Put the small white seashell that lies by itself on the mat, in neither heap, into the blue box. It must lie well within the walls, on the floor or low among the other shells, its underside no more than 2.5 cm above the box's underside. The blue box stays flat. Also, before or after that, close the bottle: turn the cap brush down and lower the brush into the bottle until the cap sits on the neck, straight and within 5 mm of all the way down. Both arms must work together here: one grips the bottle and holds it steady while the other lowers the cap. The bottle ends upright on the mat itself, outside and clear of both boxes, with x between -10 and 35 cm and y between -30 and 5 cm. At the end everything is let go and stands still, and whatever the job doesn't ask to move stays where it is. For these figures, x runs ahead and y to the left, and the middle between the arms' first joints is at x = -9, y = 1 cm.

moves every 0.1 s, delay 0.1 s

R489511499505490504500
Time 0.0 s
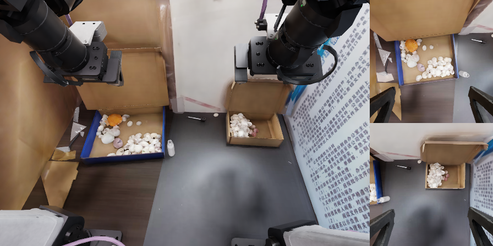C550 R538561331504588547600501490090 L450562338503591541600500493090

R477523499509481508500
R467529497513473511492
R461522502518468513492
R458517507522466515490
R456517509523465516495
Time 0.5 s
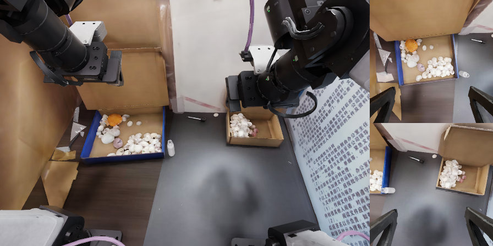C550 R531575328485585550599510513081 L450562338503591541600500493090

R455516509523464516493
R453514508524463516495
R453512507525463517493
R453511505526463517495
R454509504526463517493
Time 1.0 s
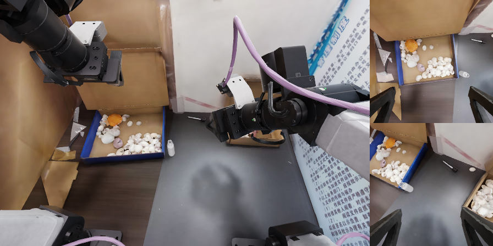C550 R517591329451570551583520552071 L450562338503591541600500493090

R454509504526463517495
R455511503526463518493
R456511500526463518495
R458509499527463518493
R460506499527462519495
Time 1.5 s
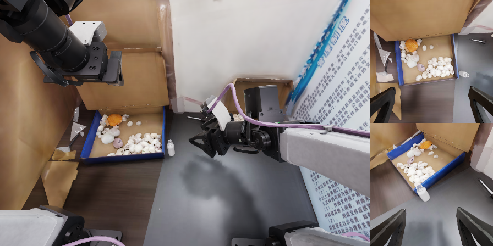C550 R503606330422550537552520583061 L450562338503591541600500493090

R461512498523471515500
R462520498519480512500
R469514499516488509500
R478508501512493507500
R488496504509497505500
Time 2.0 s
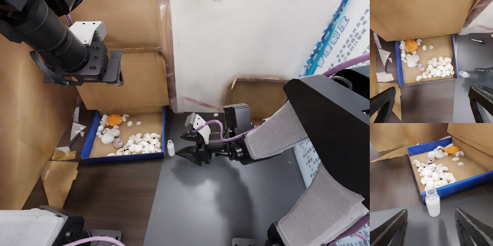C550 R490619331409536520525511596057 L450562338503591541600500493090

R493492503506498504500
R496494500503498503500
R497498498
R497499497
R497501496
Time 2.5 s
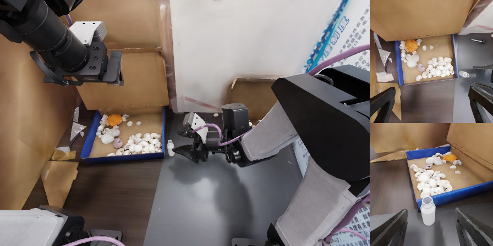C550 R488617333408531522524503597057 L450562338503591541600500493090

R497501495498498501500
R497501495498498501500
R497502495498498501500
R497502495498498501500
R497502495498498501500
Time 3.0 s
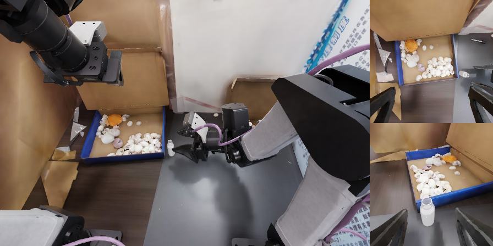C550 R488617333408531523525503597057 L450562338503591541600500493090

R498502494497498501500
R498502494497498500500
R498503494497498500500
R498503494497498500500
R498502494497498500500
R498502494497498500500
R498502494497498500500
R498502494498498500500
R498502494498498501500
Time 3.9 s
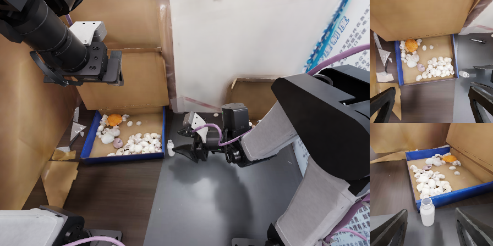C550 R488617333408531523525503597057 L450562338503591541600500493090

R498502495
R498501495
R498501496
R498501496
R498501496
R494507495498498501500
R491514495498497501500
R489519496498497501500
R489518499
R488515502
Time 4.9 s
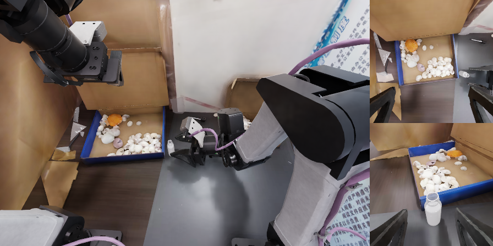C550 R486622331407532519522507597057 L450562338503591541600500493090

R488513505
R490510507503501501500
R492505510504502501500
R494499510504502501500
R496498509504502501500
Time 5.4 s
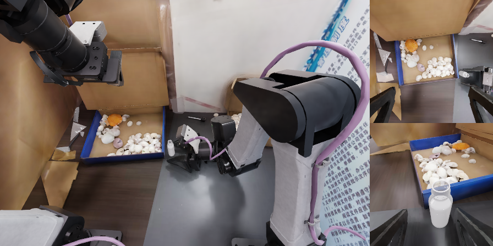C550 R483629330407532517521508598057 L450562338503591541600500493090

R497498507503501501494
R498499506502501500494
R498499506501501500488
R498499505501501500488
R498499505501501500488
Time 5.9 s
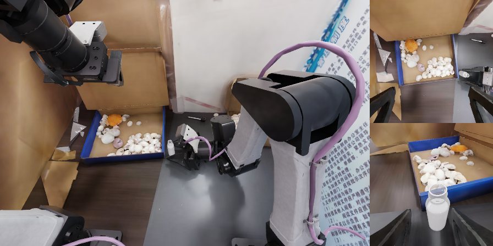C550 R483628331407531518521506598045 L450562338503591541600500493090

R498499505501501500488
R498499505501501500488
R498499505501501500488
R498499505501501500488
R498499505501501500488
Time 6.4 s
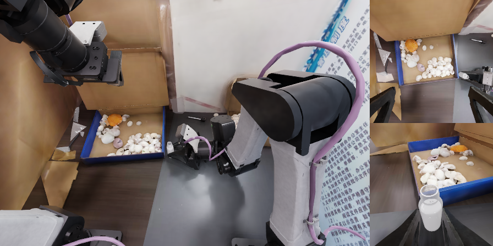C550 R483628331407531518521506598024 L450562338503591541600500493090

R498500504501501500488
R499500502501500500494
R500501501500500500494
R503494500500500500494 L514510506499511505494
R505488498500500500504 L528521511499522509494
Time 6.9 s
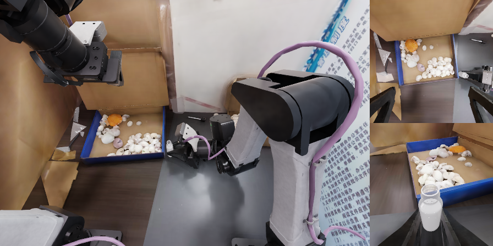C550 R482628332407531519522506597023 L450562338503591541600500492089

R518487493 L539531516498530513489
R529486487501501500500 L542534520498534515492
R540492480500502500500 L541531523500535515489
R543497475 L540529523501536515493
R542497473501499501500 L541529522502537515489
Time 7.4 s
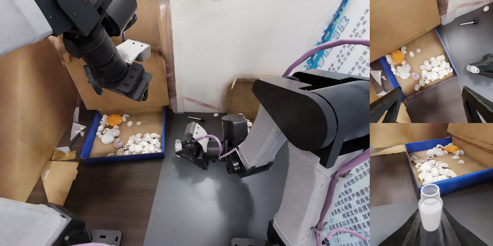C550 R491625330408532524527506596023 L466575342504594535589513456072

R541496472501498502500 L541530521501537515493
R536498471501497502500 L542531521501537515489
R531501471501496502500 L542531521501537516493
R520506473500494502500 L543528523502538515489
R512509475499494502500 L545523524502538514493
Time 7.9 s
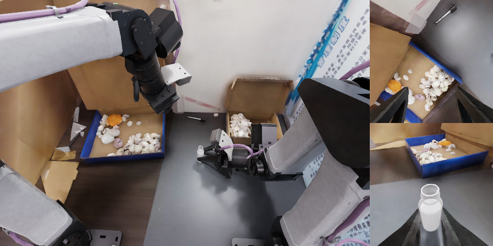C550 R508625324410533529532504595023 L482590346501595530556524420055

R504507479499494503500 L545522524502538513489
R501506484499495503500 L545524523501539513493
R500503489499497504500 L544526520501539514489
R499499492499497504500 L543527519500539515493
R500498493498498503500 L539529518500537515490
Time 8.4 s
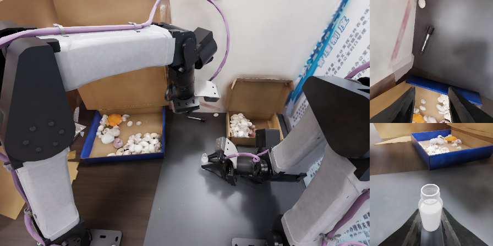C550 R509628320409533525528504596023 L499603353499596529509529405038

R500498493498499503500 L535531517499536514494
R500499493498499503500 L522539516499525510500
R500498493498499503500 L513545516500515506500
R500499493498499503500 L506539513500508503500
R500499493498499503500 L504531511500504502500
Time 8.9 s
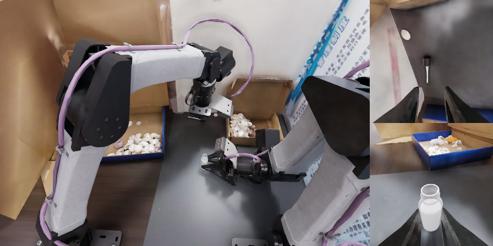C550 R509628320409532525528503596023 L510617359497596529474527407031

R500498493498499503500 L502519506
R500499493497499502500 L500512504
R500499493497499502500 L499506502
R500499493497499502500 L498506501
R500498493497499502500 L497506500
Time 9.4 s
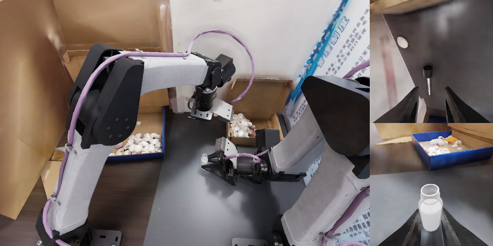C550 R509628321409532525527503596023 L511622361497595530471528408031

R500498493497499502500 L497506500
R500498494498499502500 L497506500
R500498495 L497506500
R501498496 L497506500
R501498496 L497506500
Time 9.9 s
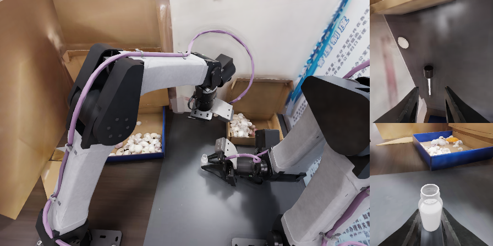C550 R509628320408532524527504596023 L511622361497595530471528409031

R501498496 L497506500
R500498496 L497506500
R500498496 L497506500
R500498497 L497504500
R500498497 L498501500
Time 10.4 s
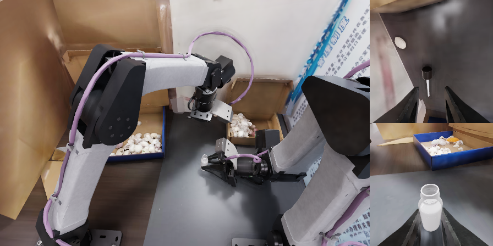C550 R509628320408532524527504596023 L511624361497595529471527408031

R500498497
R500498497
R500498497
R500498497
R500498498
R500499498
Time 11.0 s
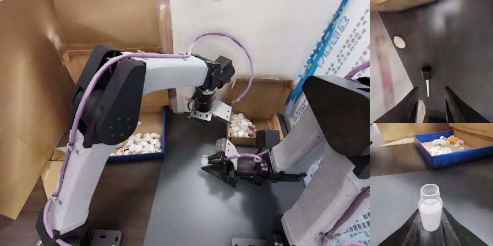C550 R509628319408531524527506596023 L511624361496596529471527408031

hold
hold
hold
hold
hold
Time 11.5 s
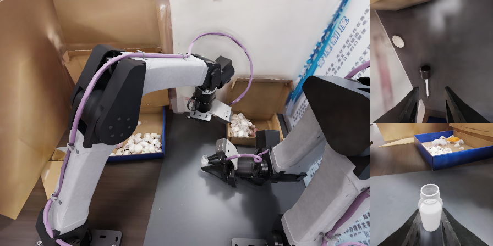C550 R509628319408531524527506596023 L510624361496596529471527408031

hold
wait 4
L501504503
L502509506
L502513508
L502516509
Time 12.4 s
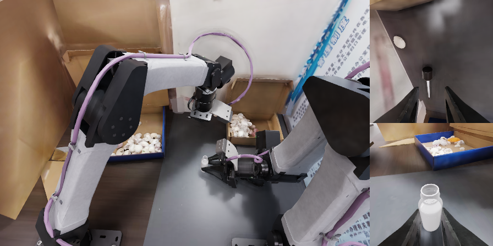C550 R509628318408531523526506596023 L511625362496596529471526408031

L503515508
L504513509
L505510508502500498500
L505509507503500497500
L504508505502500498500
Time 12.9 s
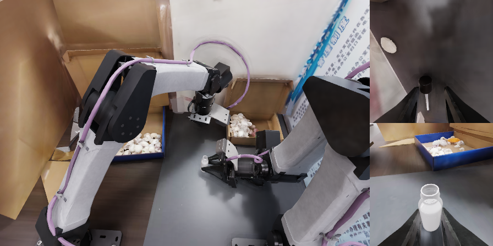C550 R509628319408531523526506596023 L510631364495596528471525408031

L503508503
L501509500
L500508500
L500507499500500499494
L500506499500500499494
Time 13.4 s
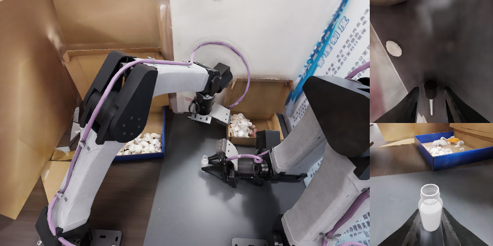C550 R509628319408531523526506596023 L511631365496595530471527408029

L500507499500500500488
L499506498500501500488
L499506498500501500489
L499506498499500500491
L499506497499500500495
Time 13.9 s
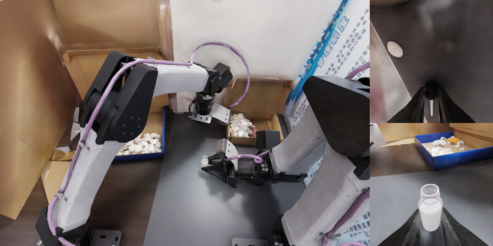C550 R509628319408531523526506596023 L512632366497595530471528408015

L499506497499500500495
L499506497499500500495
L499506497499500500504
L499506497
L499506497
L499506498
L498506497
L498506497
L498506497
L496492489
L494479480
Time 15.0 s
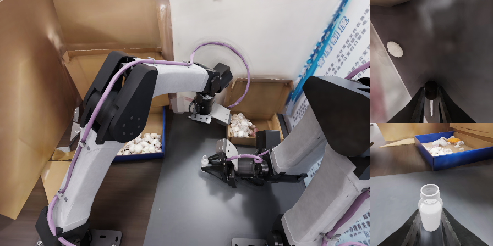C550 R509628319408531523526506596023 L512632366497595530471528409015

L494465472498501497500
L493451466496501494500
L500435465494502482500
L507426465492503471500
L508426462488504465500
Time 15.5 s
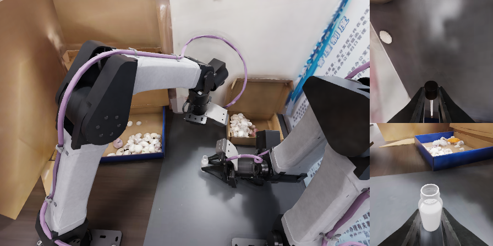C550 R509628319408531523526506596023 L508622357502597525471525407015

L507429462486505462500
L508434460485506461500
L510436455484508460500
L513440453484509459500
L513443453485509457500
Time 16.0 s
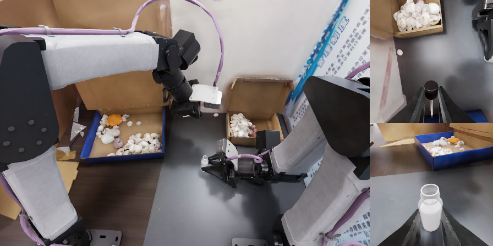C550 R509628319408531523526506596023 L506600344542591507479517404015

L513451455485509457500
L513455459486509456500
L514457462487508455500
L513458463488508454500
L511456463489508454500
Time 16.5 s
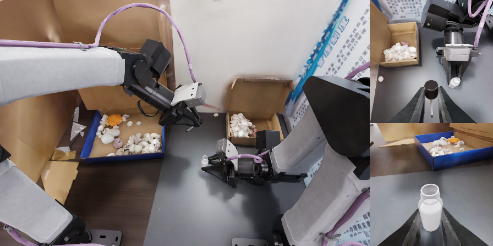C550 R509628319408531523526506596023 L505593329576563486480503402015

L510454466491508453500
L510459473494507459500
L509464479498507466500
L510471489503507475500
L510481493507506482500
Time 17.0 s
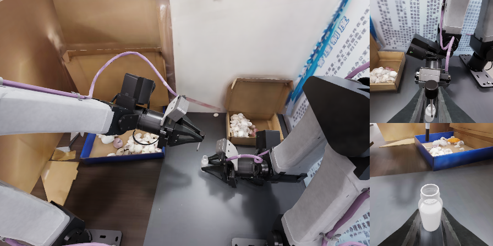C550 R509628319408531523526506596023 L505591318594525478479492402015

L508490496507505488500
L507495495506505492500
L505495495506505494500
L504498494505504495500
L503497493504504496500
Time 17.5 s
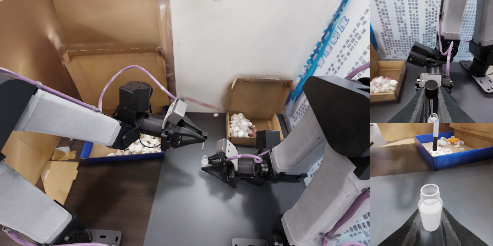C550 R509628319408531523526506596023 L507592318596516477478496403015

L503495493504504497500
L503491494504504497500
L503490494504504497500
L503490494504504497500
L503490494504504497500
L503490495504504497500
L503490495504504497500
L503493495503504497500
L503495495502503498500
L503495495502503498500
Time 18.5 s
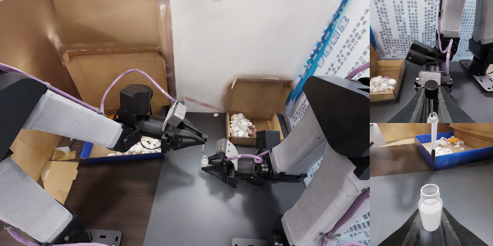C550 R509628319408531523526506596023 L507593318596515477477496403015

L503494495502503498500
L500500500500500500500
hold
hold
L501498498
L501497498
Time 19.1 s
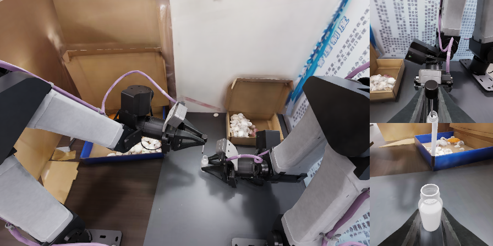C550 R509628319408531523526506596023 L507594318596515477477495403015

L501497499
L503499497502501498500
L504501495503502497500
L504500495503502496500
L506498495505503495500
L508496494507504494500
L506494495506504495500
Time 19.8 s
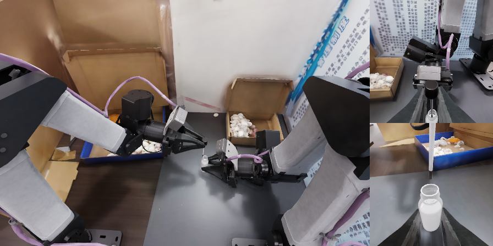C550 R509628319408531523526506596023 L508597317596514476477496403015

L504495495505503496500
L502494496504503497500
L502495496503503497500
L502496496502503498500
L502495495502503498500
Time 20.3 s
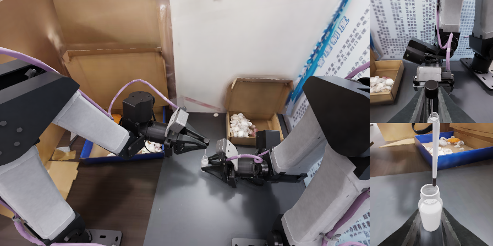C550 R509628319408531523526506596023 L508598317596512476476499403015

L502494495502503498500
L502494495503503498500
L502494495503503498500
L502494495502503498500
L502494495502503498500
L503493493502502498500
L504491492502502498500
L504491492502502499500
L503491495503502498500
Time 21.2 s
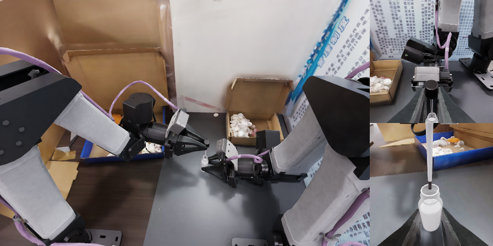C550 R509628319408531523526506596023 L509598316596512475475498403015

L502490497503501498500
L502490498503501498500
L502490498504501498500
L502490498504501498500
L502490498504501498500
L502490498503501498500
L502490498503501498500
L502490498503501498500
L502493499
L502496499502501499500
L502500500500501500500
L502503500
L501505500
L501508500
L501509500
L501509500
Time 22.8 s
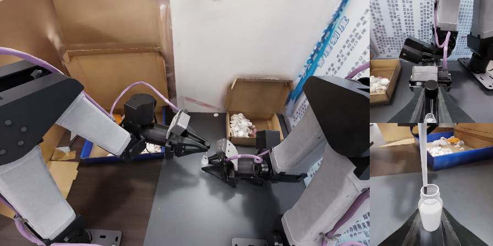C550 R509628319408531524527506596023 L509599315596512474474497403015

L500512500
L500513500500500500500
L499516500
L499518500499499501500
L500500500500500500500
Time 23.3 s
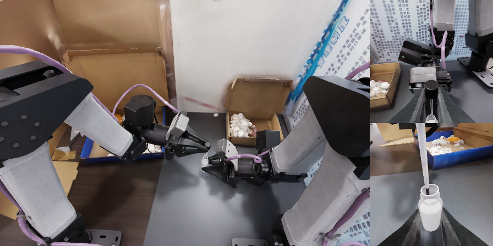C550 R509628319408531524527506596023 L509599315596510472472503404015

L500500500500500500500
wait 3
L499501502
L498501503
L497501503
L497501503
L497502502
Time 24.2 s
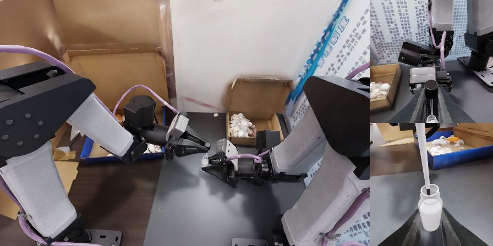C550 R509628319408531524527506596023 L509599315595510472471505404015

L497503503
L498505502498500501500
L498508502496500502500
L498511503496500502500
L498514502495500503500
L498516503495499503500
L498519503495498503500
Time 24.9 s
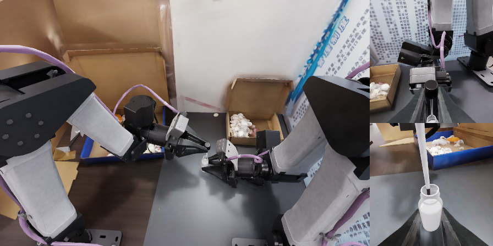C550 R509628319408531524527506596023 L509599315595510471471505405015

L498519503494498503500
L499522503494497504500
L500500500500500500500
L500500500500500500500
hold
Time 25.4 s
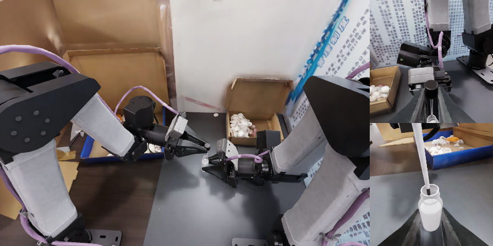C550 R510628319408531524527506596023 L509599314595508470469509405015

hold
L499497501500499500500
L499493501502499499500
L500490501
L500488500503499499500
R501503501 L500490502500499500500
R502505501499502498500 L499492503498498501500
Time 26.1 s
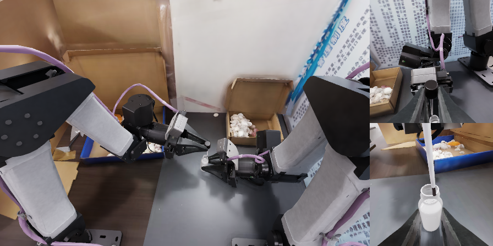C550 R509627319407528523525505597023 L509597315595508471471510405015

R502505501499502497500 L500494503497498502500
R502505501499502497500 L500495504496498503500
R501505500497501497500 L500494504495498503500
R501506500497502497500 L501494505495497503500
R502505500497502497500 L501494505498498501500
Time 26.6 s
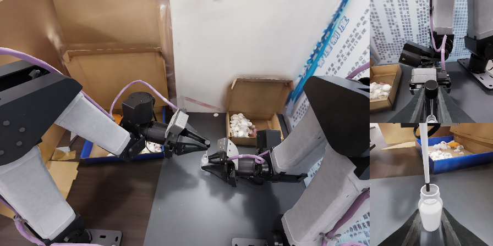C550 R509627319407528523525504597023 L509596315596511473473502404015

R502505501498502497500 L501493505
R502505500498502497500 L501493505
R502506500498502497500 L501492504
R502506500498502497500 L501492504
R502506500498502497500 L501492504
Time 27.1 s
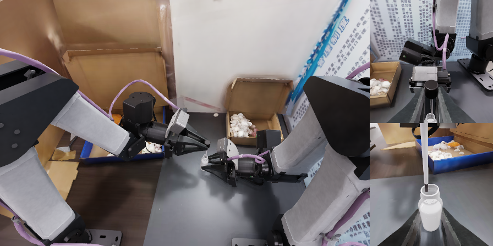C550 R509627319407528523525504597023 L509597315596512474474499403015

R501506500498502497500 L501492504
R501506500498502497500 L501492504
R502506500498502497500 L501492504
R502506500497502497500 L501492504
R502506499497501497500 L500494502
R501506499497501497500 L500496501
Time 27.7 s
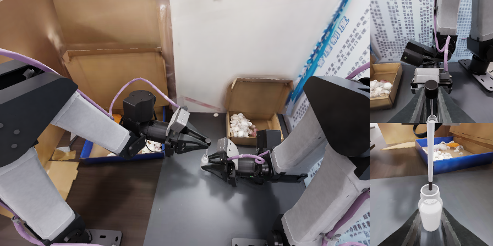C550 R509626319407528524526504597023 L509596316596511474474500403015

R501506500498501497500 L499497501
R502505501499502497500 L499497501
R502505501499502497500 L499497501
R502505501499502497500 L500497501
R502505501498501497500 L500497501
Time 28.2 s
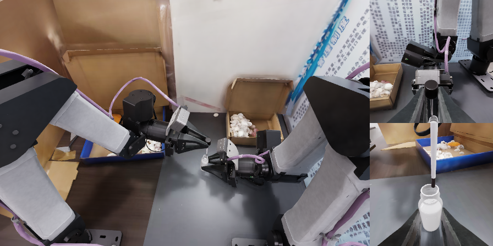C550 R509627319407528523526505597023 L509595316596511474474500403015

R501505501498501497500 L500498500
R501505501498501497500
R502504502499502497500
R502504502499502497500
R502504502499502497500
R501505502
R502505502499502497500
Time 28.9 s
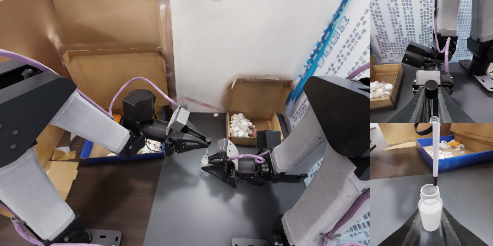C550 R509627318407528523526505597023 L509595316596511474474501403015

R502505502499502497500
R502505501499501497500
R502505501499501497500
R502505501499501497500
R501505501499501498500
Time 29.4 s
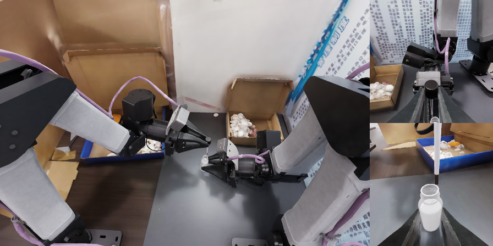C550 R509627318407528523526505597023 L509595316596511474474502403015

R501505502
R501504502
R501505502499501498500
R501505501499502498500
R502506501499502498500 L499502498
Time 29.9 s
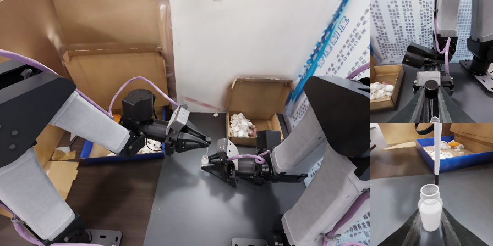C550 R509627319407528523525505597023 L509595316596511474474502403015

R502508501498502498500 L498504497
R501509500497501497500 L498505497
R501511499497501498500 L498507497
R501510499497501498500 L498507498
R502509500497501498500 L498508498
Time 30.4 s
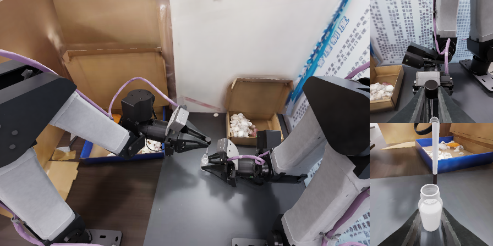C550 R509627319407528524526504597023 L509595316596511474474503403015

R501507500498501497500 L498509498
R501507500498501497500 L499509498497500502500
R501507500498501498500 L499509498497500502500
R502507501498501498500 L499509498497500502500
R502507501498501497500 L499509498497500502500
R501507500498501497500 L499509498497500502500
R501507500497501498500 L499509498497500502500
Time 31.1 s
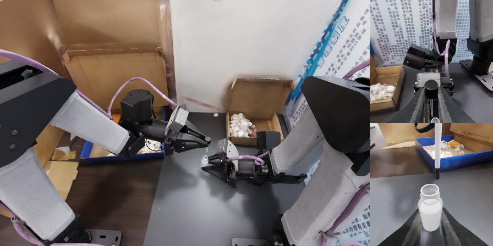C550 R509627319407528523526504597023 L509594316596510475474504403015

R501506501498501498500 L499509498497500502500
R502506501498502498500 L499509498497500502500
R501507501498501498500 L499509498497500502500
R501507501498501498500 L499507498
R501507500497501498500 L500506499
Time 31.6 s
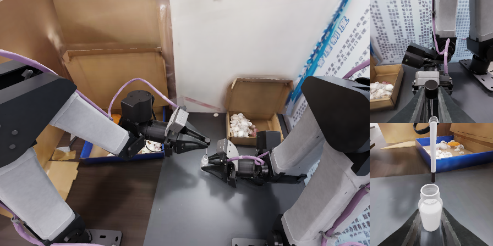C550 R509627319407528524526504597023 L509595316596511475474502403015

R501507500497501498500 L500505500
R501507501497501498500 L500504500
R501507500497501498500 L500504500
R502507501497502498500 L500504500
R502507501497502498500 L500504500
R501507500497501498500 L500504500
R501507500497501498500 L500504500
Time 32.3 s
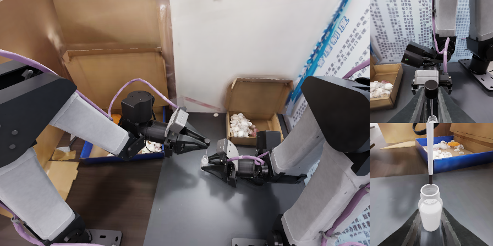C550 R509627319407528524526503597023 L509596316596511474474502403015

R501507500497501498500 L500503500
R501507500497501498500
R501507500497501498500
R501507500497501498500
R501507500497501498500
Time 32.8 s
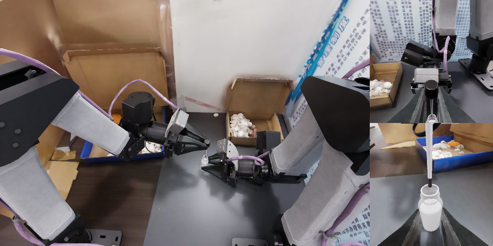C550 R509628319407528524526504597023 L509597316596511474474501403015

R501505501498501498500
R501503501
R501503501
R501503501 L500503500
R501503501 L501506501498500501500
R501503501 L501507501
R501503501 L501506501498500501500
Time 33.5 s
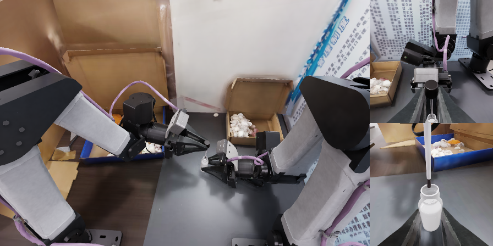C550 R509628319407529523526505596023 L509598316596512474474499403015

R501503501 L501505501
R501503501 L501504501499500500500
R501503501 L501504501
R501503501 L501502501500500500500
R501503501 L500500501
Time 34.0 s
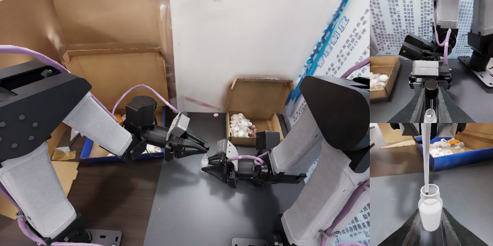C550 R509628319407529523526506596023 L509601316596513474474495403015

R501503501 L500501500
R501502501 L500504500
R501502501 L500506500502500499500
R501502501 L500507500503500498500
R501502501 L500504500503500498500
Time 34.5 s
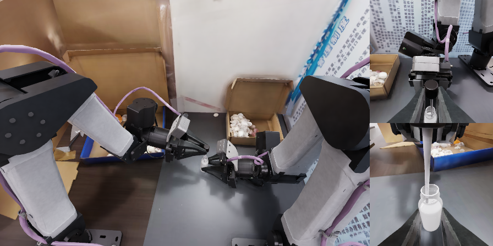C550 R509628319407529523526506596023 L509603316596513474474495403015

R501502501 L499503500504501498500
L499502500504501498500
L500501500504501498500
L500502499504501497500
L500503499504501497500
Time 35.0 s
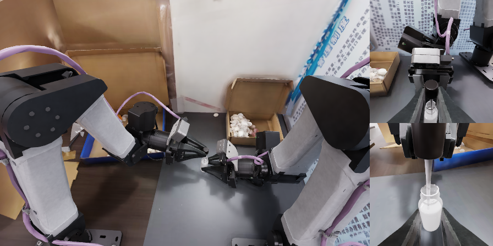C550 R509628319407529523526506596023 L508606316596513474475496403015

L499502499504501497500
L500501499503501498500
L500500499504501498500
L500501500503501498500
L500504499502501498500
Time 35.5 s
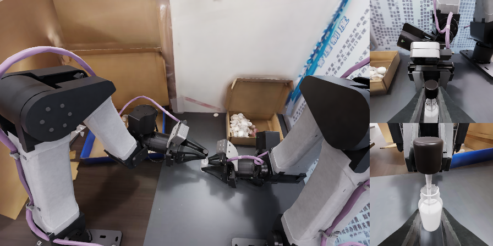C550 R509628319407529523526505597023 L508609316596513475475498403015

L500505499502501498500
L500503499503501498500
L500502500502501498500
L500503500502501498500
L500503500
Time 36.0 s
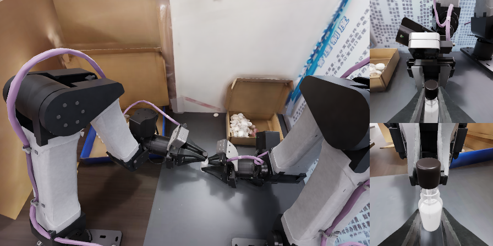C550 R509628319407529523526505597023 L508612315596513475475499403015

L500504500
L500505500
L500506500
L499508500
L499511500497500501500
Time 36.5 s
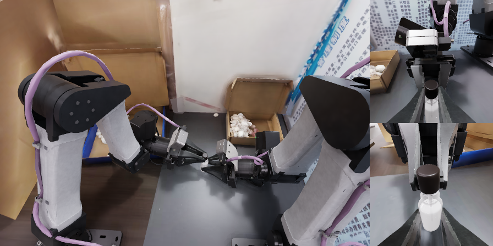C550 R509628319407529523526505597023 L508613315596511474474504404015

L499513500496499502500
L500500500500500500500
L500500500500500500500
hold
hold
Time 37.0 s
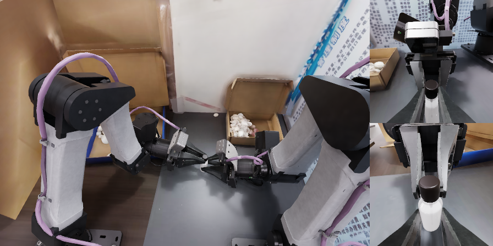C550 R509628319407529523525505597023 L508615315596511474474503404015

L500499500500500500530
L500499500500500500530
L500499500500500500518
hold
hold
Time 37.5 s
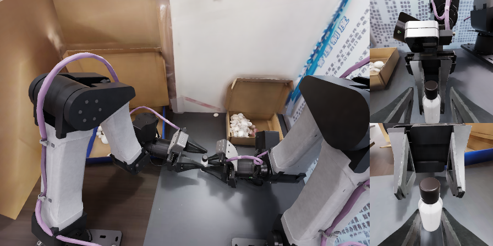C550 R509628319407529523525505597023 L508615315596511474474503403044

L500498500
R501501500499501500534 L487491506
R501501500499501500534 L473484511
R499498499499500502521 L471480520500489505500
R497492497500498504500 L478481522499479510500
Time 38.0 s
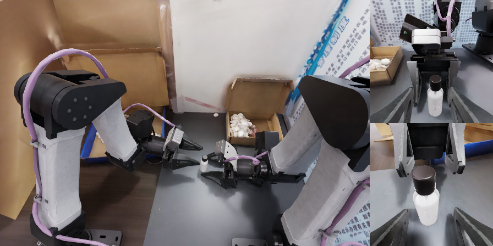C550 R510631319410535525528505596055 L504613319597512478478503403044

R508485494500498506500 L487488523496472514500
R518479491501497507500 L491494530493467517500
R524468492501501505500 L492499538493463518500
R521460487500504503500 L494500541492461519500
R513453482495510500500 L499505542491460517500
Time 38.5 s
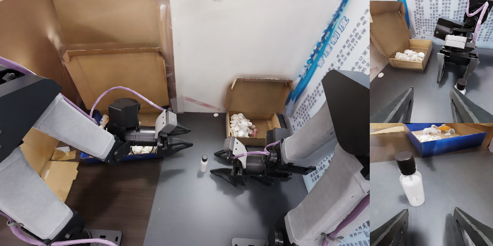C550 R519629321413539530533502594055 L499606329595527512512502401044

R511452485492517496500 L501507546491458515500
R511454488489522494500 L509508554492455510494
R512458491485526494500 L515505560495453506494
R514463492482528494500 L522506563497451502491
R515463493481529494500 L523510564498450501495
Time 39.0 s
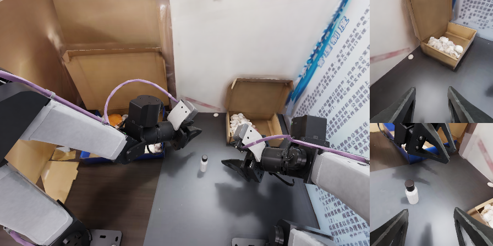C550 R527611319431553549555494584055 L506611343575546548554500416037

R508473495486521498500 L522508563500449499493
R502486495489513502500 L520505561501449499495
R497498493491506505500 L517511552501460498500
R494496496496501506500 L515520542501471498500
R491491499500499507500 L505524528501482499500
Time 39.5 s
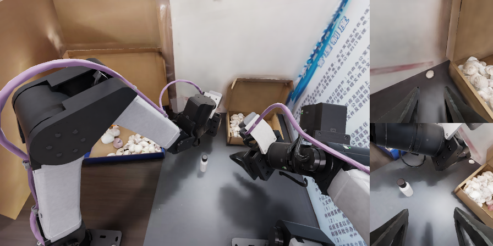C550 R532605317449567554573500569055 L522617363542549576587501451029

R490487501503498507500 L502521518501489499500
R490486502504497507500 L501507511502493498500
R490486502504497507500 L504494509503495496500
R489485502505496507500 L505488509504496495500
R490485502505496507500 L505489507503497495500
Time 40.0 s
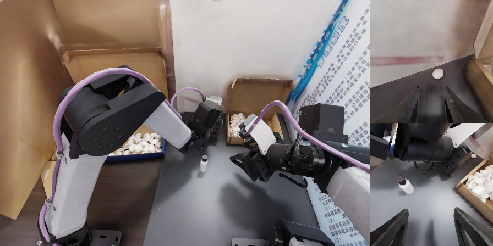C550 R532606316450568553574502567055 L521627368533552579592503460029

R490485502505497507500 L505490507503497496500
R489485502505496507500 L505490506503498496500
R490485502505496507500 L505490506503498496500
R490485502505496507500 L505490506503498496500
R490485502505497507500 L505490506503498496500
R489485502505497507500 L505490505503498496500
R490485502505496507500 L506490505503498496500
R490485502505496507500 L506490505503498496500
R489485502505496507500 L505490506503498496500
R489484503505496507500 L505490506503498496500
R490484503506496507500 L505490506503498496500
R490484503506496507500 L506490505503498496500
R490484503506496507500 L506490505503498496500
R489484503506496507500 L504491505503498497500
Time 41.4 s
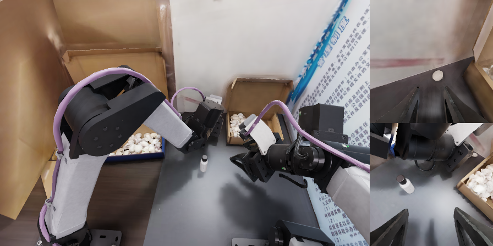C550 R532607316450569552574503567055 L522626368533552579592502461029

R489484503506496507500 L503493505503498497500
R490484503506496507500 L503493505503498497500
R490484503506496507500 L503493505503498497500
R490484503506496507500 L503493505503498497500
R489484503506496507500 L504493505503498497500
R489484503506496507500 L503494504502499498500
R490484503506496507500 L503496502
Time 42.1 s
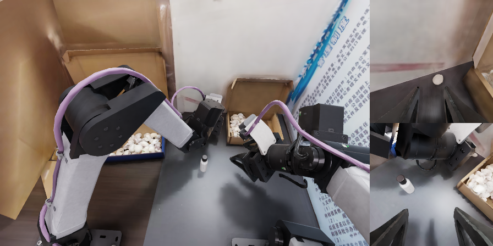C550 R532607316450569552574503567055 L522625369532550580593501462029

R490484503506496507500 L502499501
R489484503506496507500 L502498501
R489484503506496507500 L506502502
R490484503506496507500 L510505503501500499500
R490484503506496507500 L512508505
R489484503506496507500 L512510504502500499500
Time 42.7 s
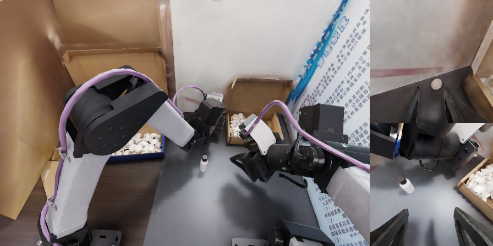C550 R532607316450569552574503567055 L524625371532549581593500463029

R489484503506496507500 L510508504
R490484503506496507500 L508506505
R490484503506496507500 L507505506
R490484503506496507500 L507504507
R489484503506496507500 L505503505
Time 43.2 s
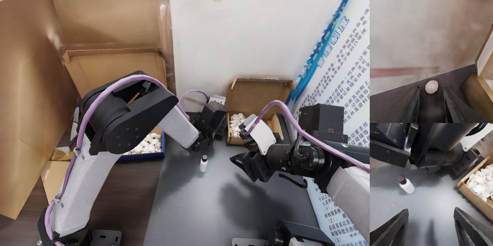C550 R532607316450569552574503567055 L526629373533548581593500463029

R489484503506496507500 L503502503
R490485503506496507500
R490485503506496507500
R490484503506496507500
R489484503506496507500
R489484503506496507500
R490484503506496507500
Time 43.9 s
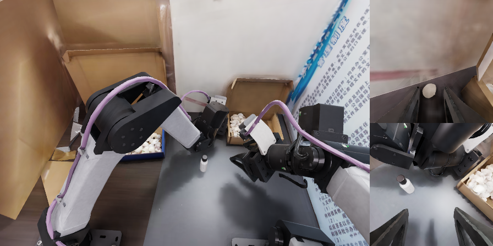C550 R532607316450569552574503567055 L527630374533547582593500463029

R490485503506496507500
R490485503506496507500
R490485503506496507500
R490485503506496506500
R489485503506496506500
R491486502505497506500
R491487502504497506500
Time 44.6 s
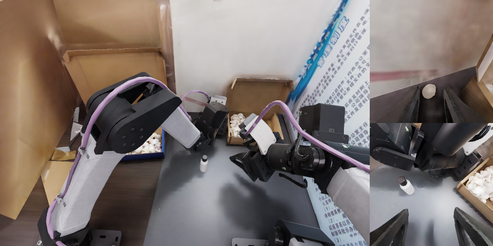C550 R532606316449568553574502568055 L527630374533547582593500463029

R491488502504497506500
R491488502504497506500
R491488502504497506500
R491488502504497506500
R491489501504496505500
R491489501504496505500
R491489501504497505500
R491489501504497505500
R492489501504497505500
R492490501503497505500
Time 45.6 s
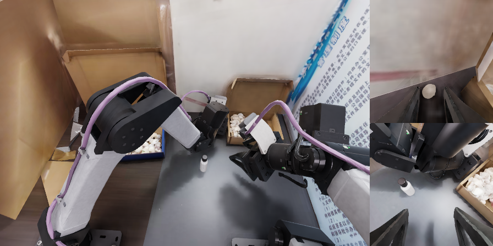C550 R532605316449567554574502568055 L527630374533547582593500463029

R492490501503497505500
R492490501503497505500
R492490501503497505500 L499501501
R492490501503497505500 L499502502
R492490501503497505500 L500504502
R493491502503497505500 L501507501
R495492502503497503500 L498512498498500502500
R497495501502498502500 L496516496496500504500
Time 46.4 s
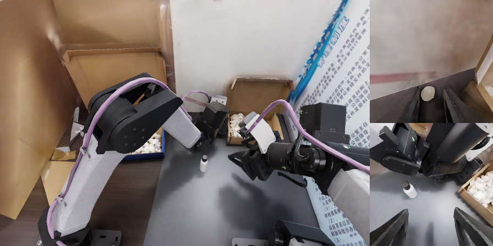C550 R530604316446565554572503569055 L528630374533546582593500462029

R498497501 L495516495495500504500
R499498501 L495516495495500504500
R499498501 L495516495495500504495
L495516495495500504495
L495516495495500504495
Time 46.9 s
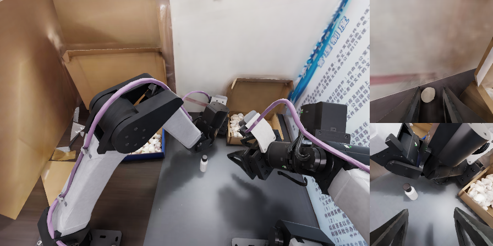C550 R530603317445563554572504569055 L528630374533545583593500463026

L495516495495500504495
L495516495495500504495
L495516495495501504495
L495516494496501504495
L495516494496501504495
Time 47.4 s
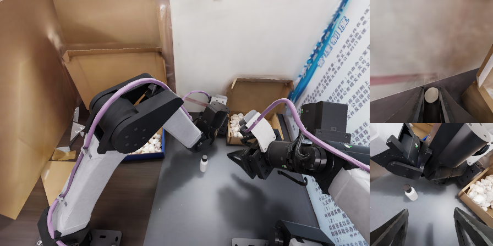C550 R530603317444563554572503570055 L528630375533546583593500463017

L495516494496500504495
L495516494496501504495
L495516494495501503495
L496516494495501503509
L495516494495501503500
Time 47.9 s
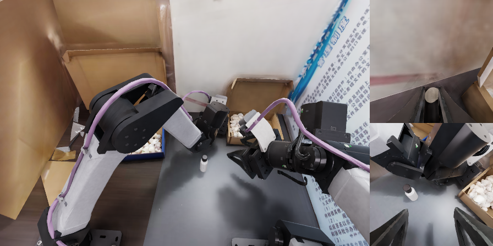C550 R530603317444563554572504570055 L528630375533546583593500463016

L495516494496500504500
L495516494496500504500
L495516494496501504500
L495515495495501503500
L496516494495501503500
L496516494495501503500
L495515494496500504500
L495516494496500504500
L495516494496501504500
L495516495495501503500
L496516494495501503500
L495516494495501503500
L495515494496500504500
L495516494496500504500
L495516494496501504500
L495516494495501503500
L496516494495501503500
L495516494496501503500
L495516494496501504500
L495516494496500504500
L495515494496500504500
L495516494495501504500
L495516494495501503500
L496512494496501503500
L496508493497501502500
L496504493
L496501492498500501500
L493493489497500501500
L490486486495500502500
L488479484494501502500
L489472484494500502500
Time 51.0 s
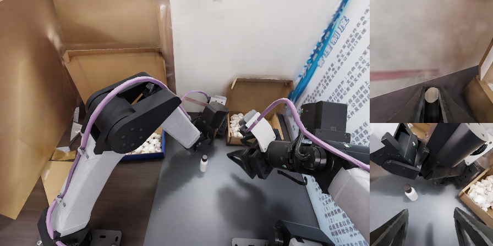C550 R530603317444563554572504570055 L526630373532548582593501463016

L494473489496500500500
L497478493
L498486494
L499490495
L500488496
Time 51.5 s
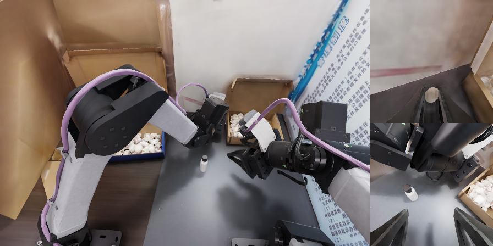C550 R530603317444563554572503570055 L524626371530553579593503463016

L500486496501500497500
L501485497501500496500
L501485497501500496500
L501485497501500496500
L501485497501500497500
L500485497502500497500
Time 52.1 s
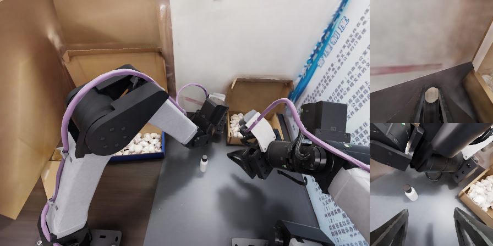C550 R530603317444563554572503570055 L524627370530554579593502463016

L501485498502500497500
L501485498502500497500
L502485499502500497500
L502484499502500497500
L502484499502500497500
L502484499502500497500
L502484499502500497500
L502485499502500497500
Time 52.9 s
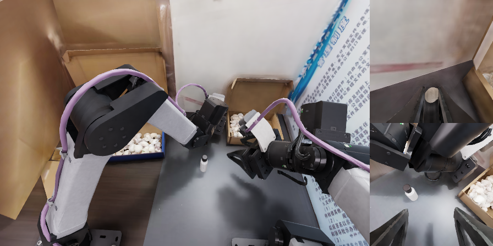C550 R530603317444563554572503570055 L524626370530554579593502463016

L502486499502500497500
L501493499
L501498499
hold
L501498499
L501498499
L491485493498500500500
L480471487495499501500
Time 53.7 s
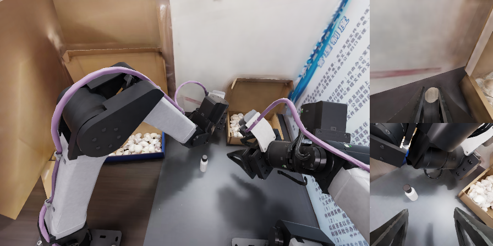C550 R530603317444563554572503570055 L524623370531553579593501463016

L467464483492499502500
L460463484492498502500
L443483485489498505500
L429504485486498507500
L421516484485498508500
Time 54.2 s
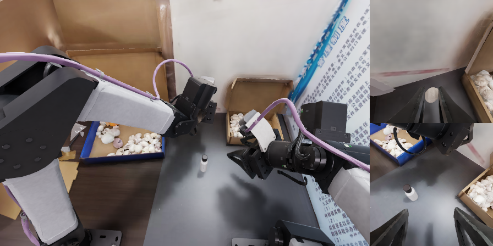C550 R530603317444563554572503570055 L510607365530557577593498465016

L421516484486500508500
L426512484487501507500
L430510484488503506500
L438517486489504505500
L445526487490505505500
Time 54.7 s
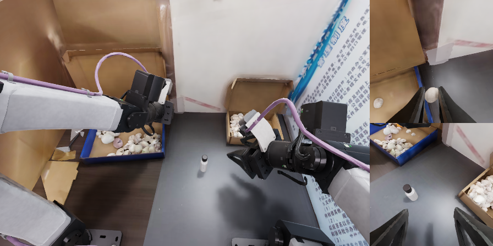C550 R530603317444563554572503570055 L477609362521569569596499471016

L458538491492505504500
L468545495495506502500
L485540500499506501500
L495535503501505500500
L503521506503505500500
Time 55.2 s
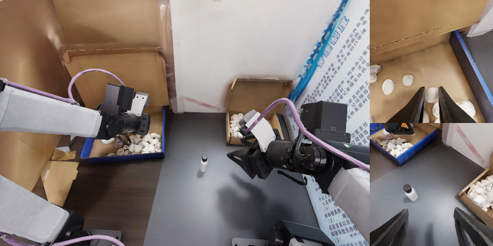C550 R530603317444563554572503570055 L460623359518577561596500471016

L503512507504503499500
L503506507503503500500
L501506504
L501507502500502500518
L500508501500501500518
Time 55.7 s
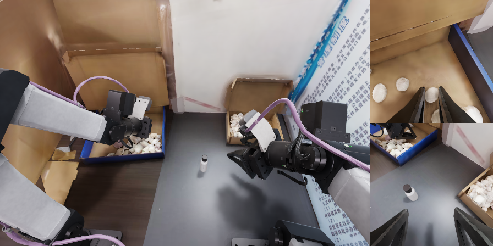C550 R530603317444563554572503570055 L461626360521575563595501468020

L500508500499501501511
L499508500
L499509499
L498509499
L498497498
L497485496
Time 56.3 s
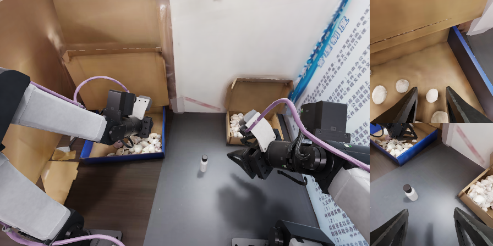C550 R530603317444563554572503570055 L461626360521574564595500468034

L497470493
L497456493
L496449491
L495451486
L495472486495501502500
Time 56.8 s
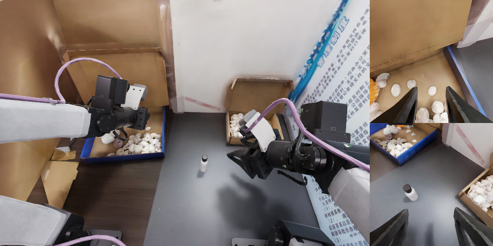C550 R530603317444563554572503570055 L461610358522572566595501468034

L496492489494501502500
L497508492493501502500
L497510495494501502500
L498506499497501501500
L499503501
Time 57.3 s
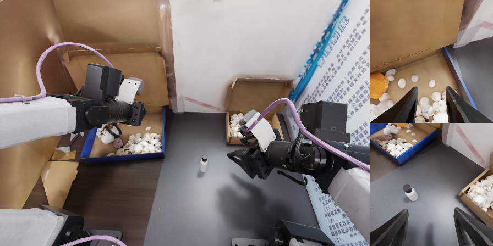C550 R530603317444563554572503570055 L460604355521574564595500468034

L499502502
L499503502
L499503502
L499503502
L499503502
L499503502
L499502502
L499502502
hold
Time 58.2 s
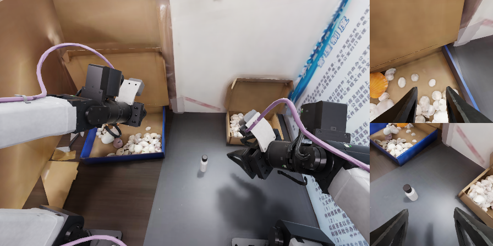C550 R530603317444563554572503570055 L460605355521575563595500468034

L500499502
L500499502
L500499502
L500499502
L500499502
L500499502
L500499502
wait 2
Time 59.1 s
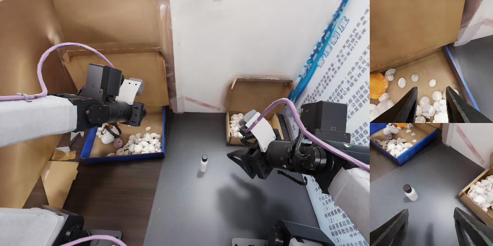C550 R530603317444563554572503570055 L460605355521575563595501467034

hold
hold
hold
hold
hold
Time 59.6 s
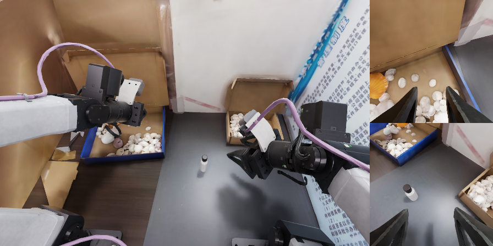C550 R530603317444563554572503570055 L459605355521575563595501467034

hold
hold
hold
hold
hold
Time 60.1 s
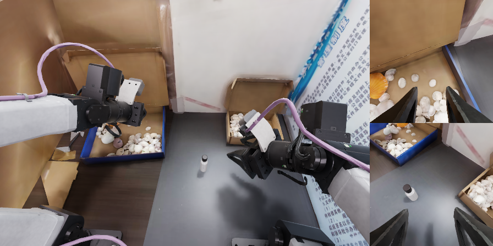C550 R530603317444563554572503570055 L459605355521575563595501467034

done
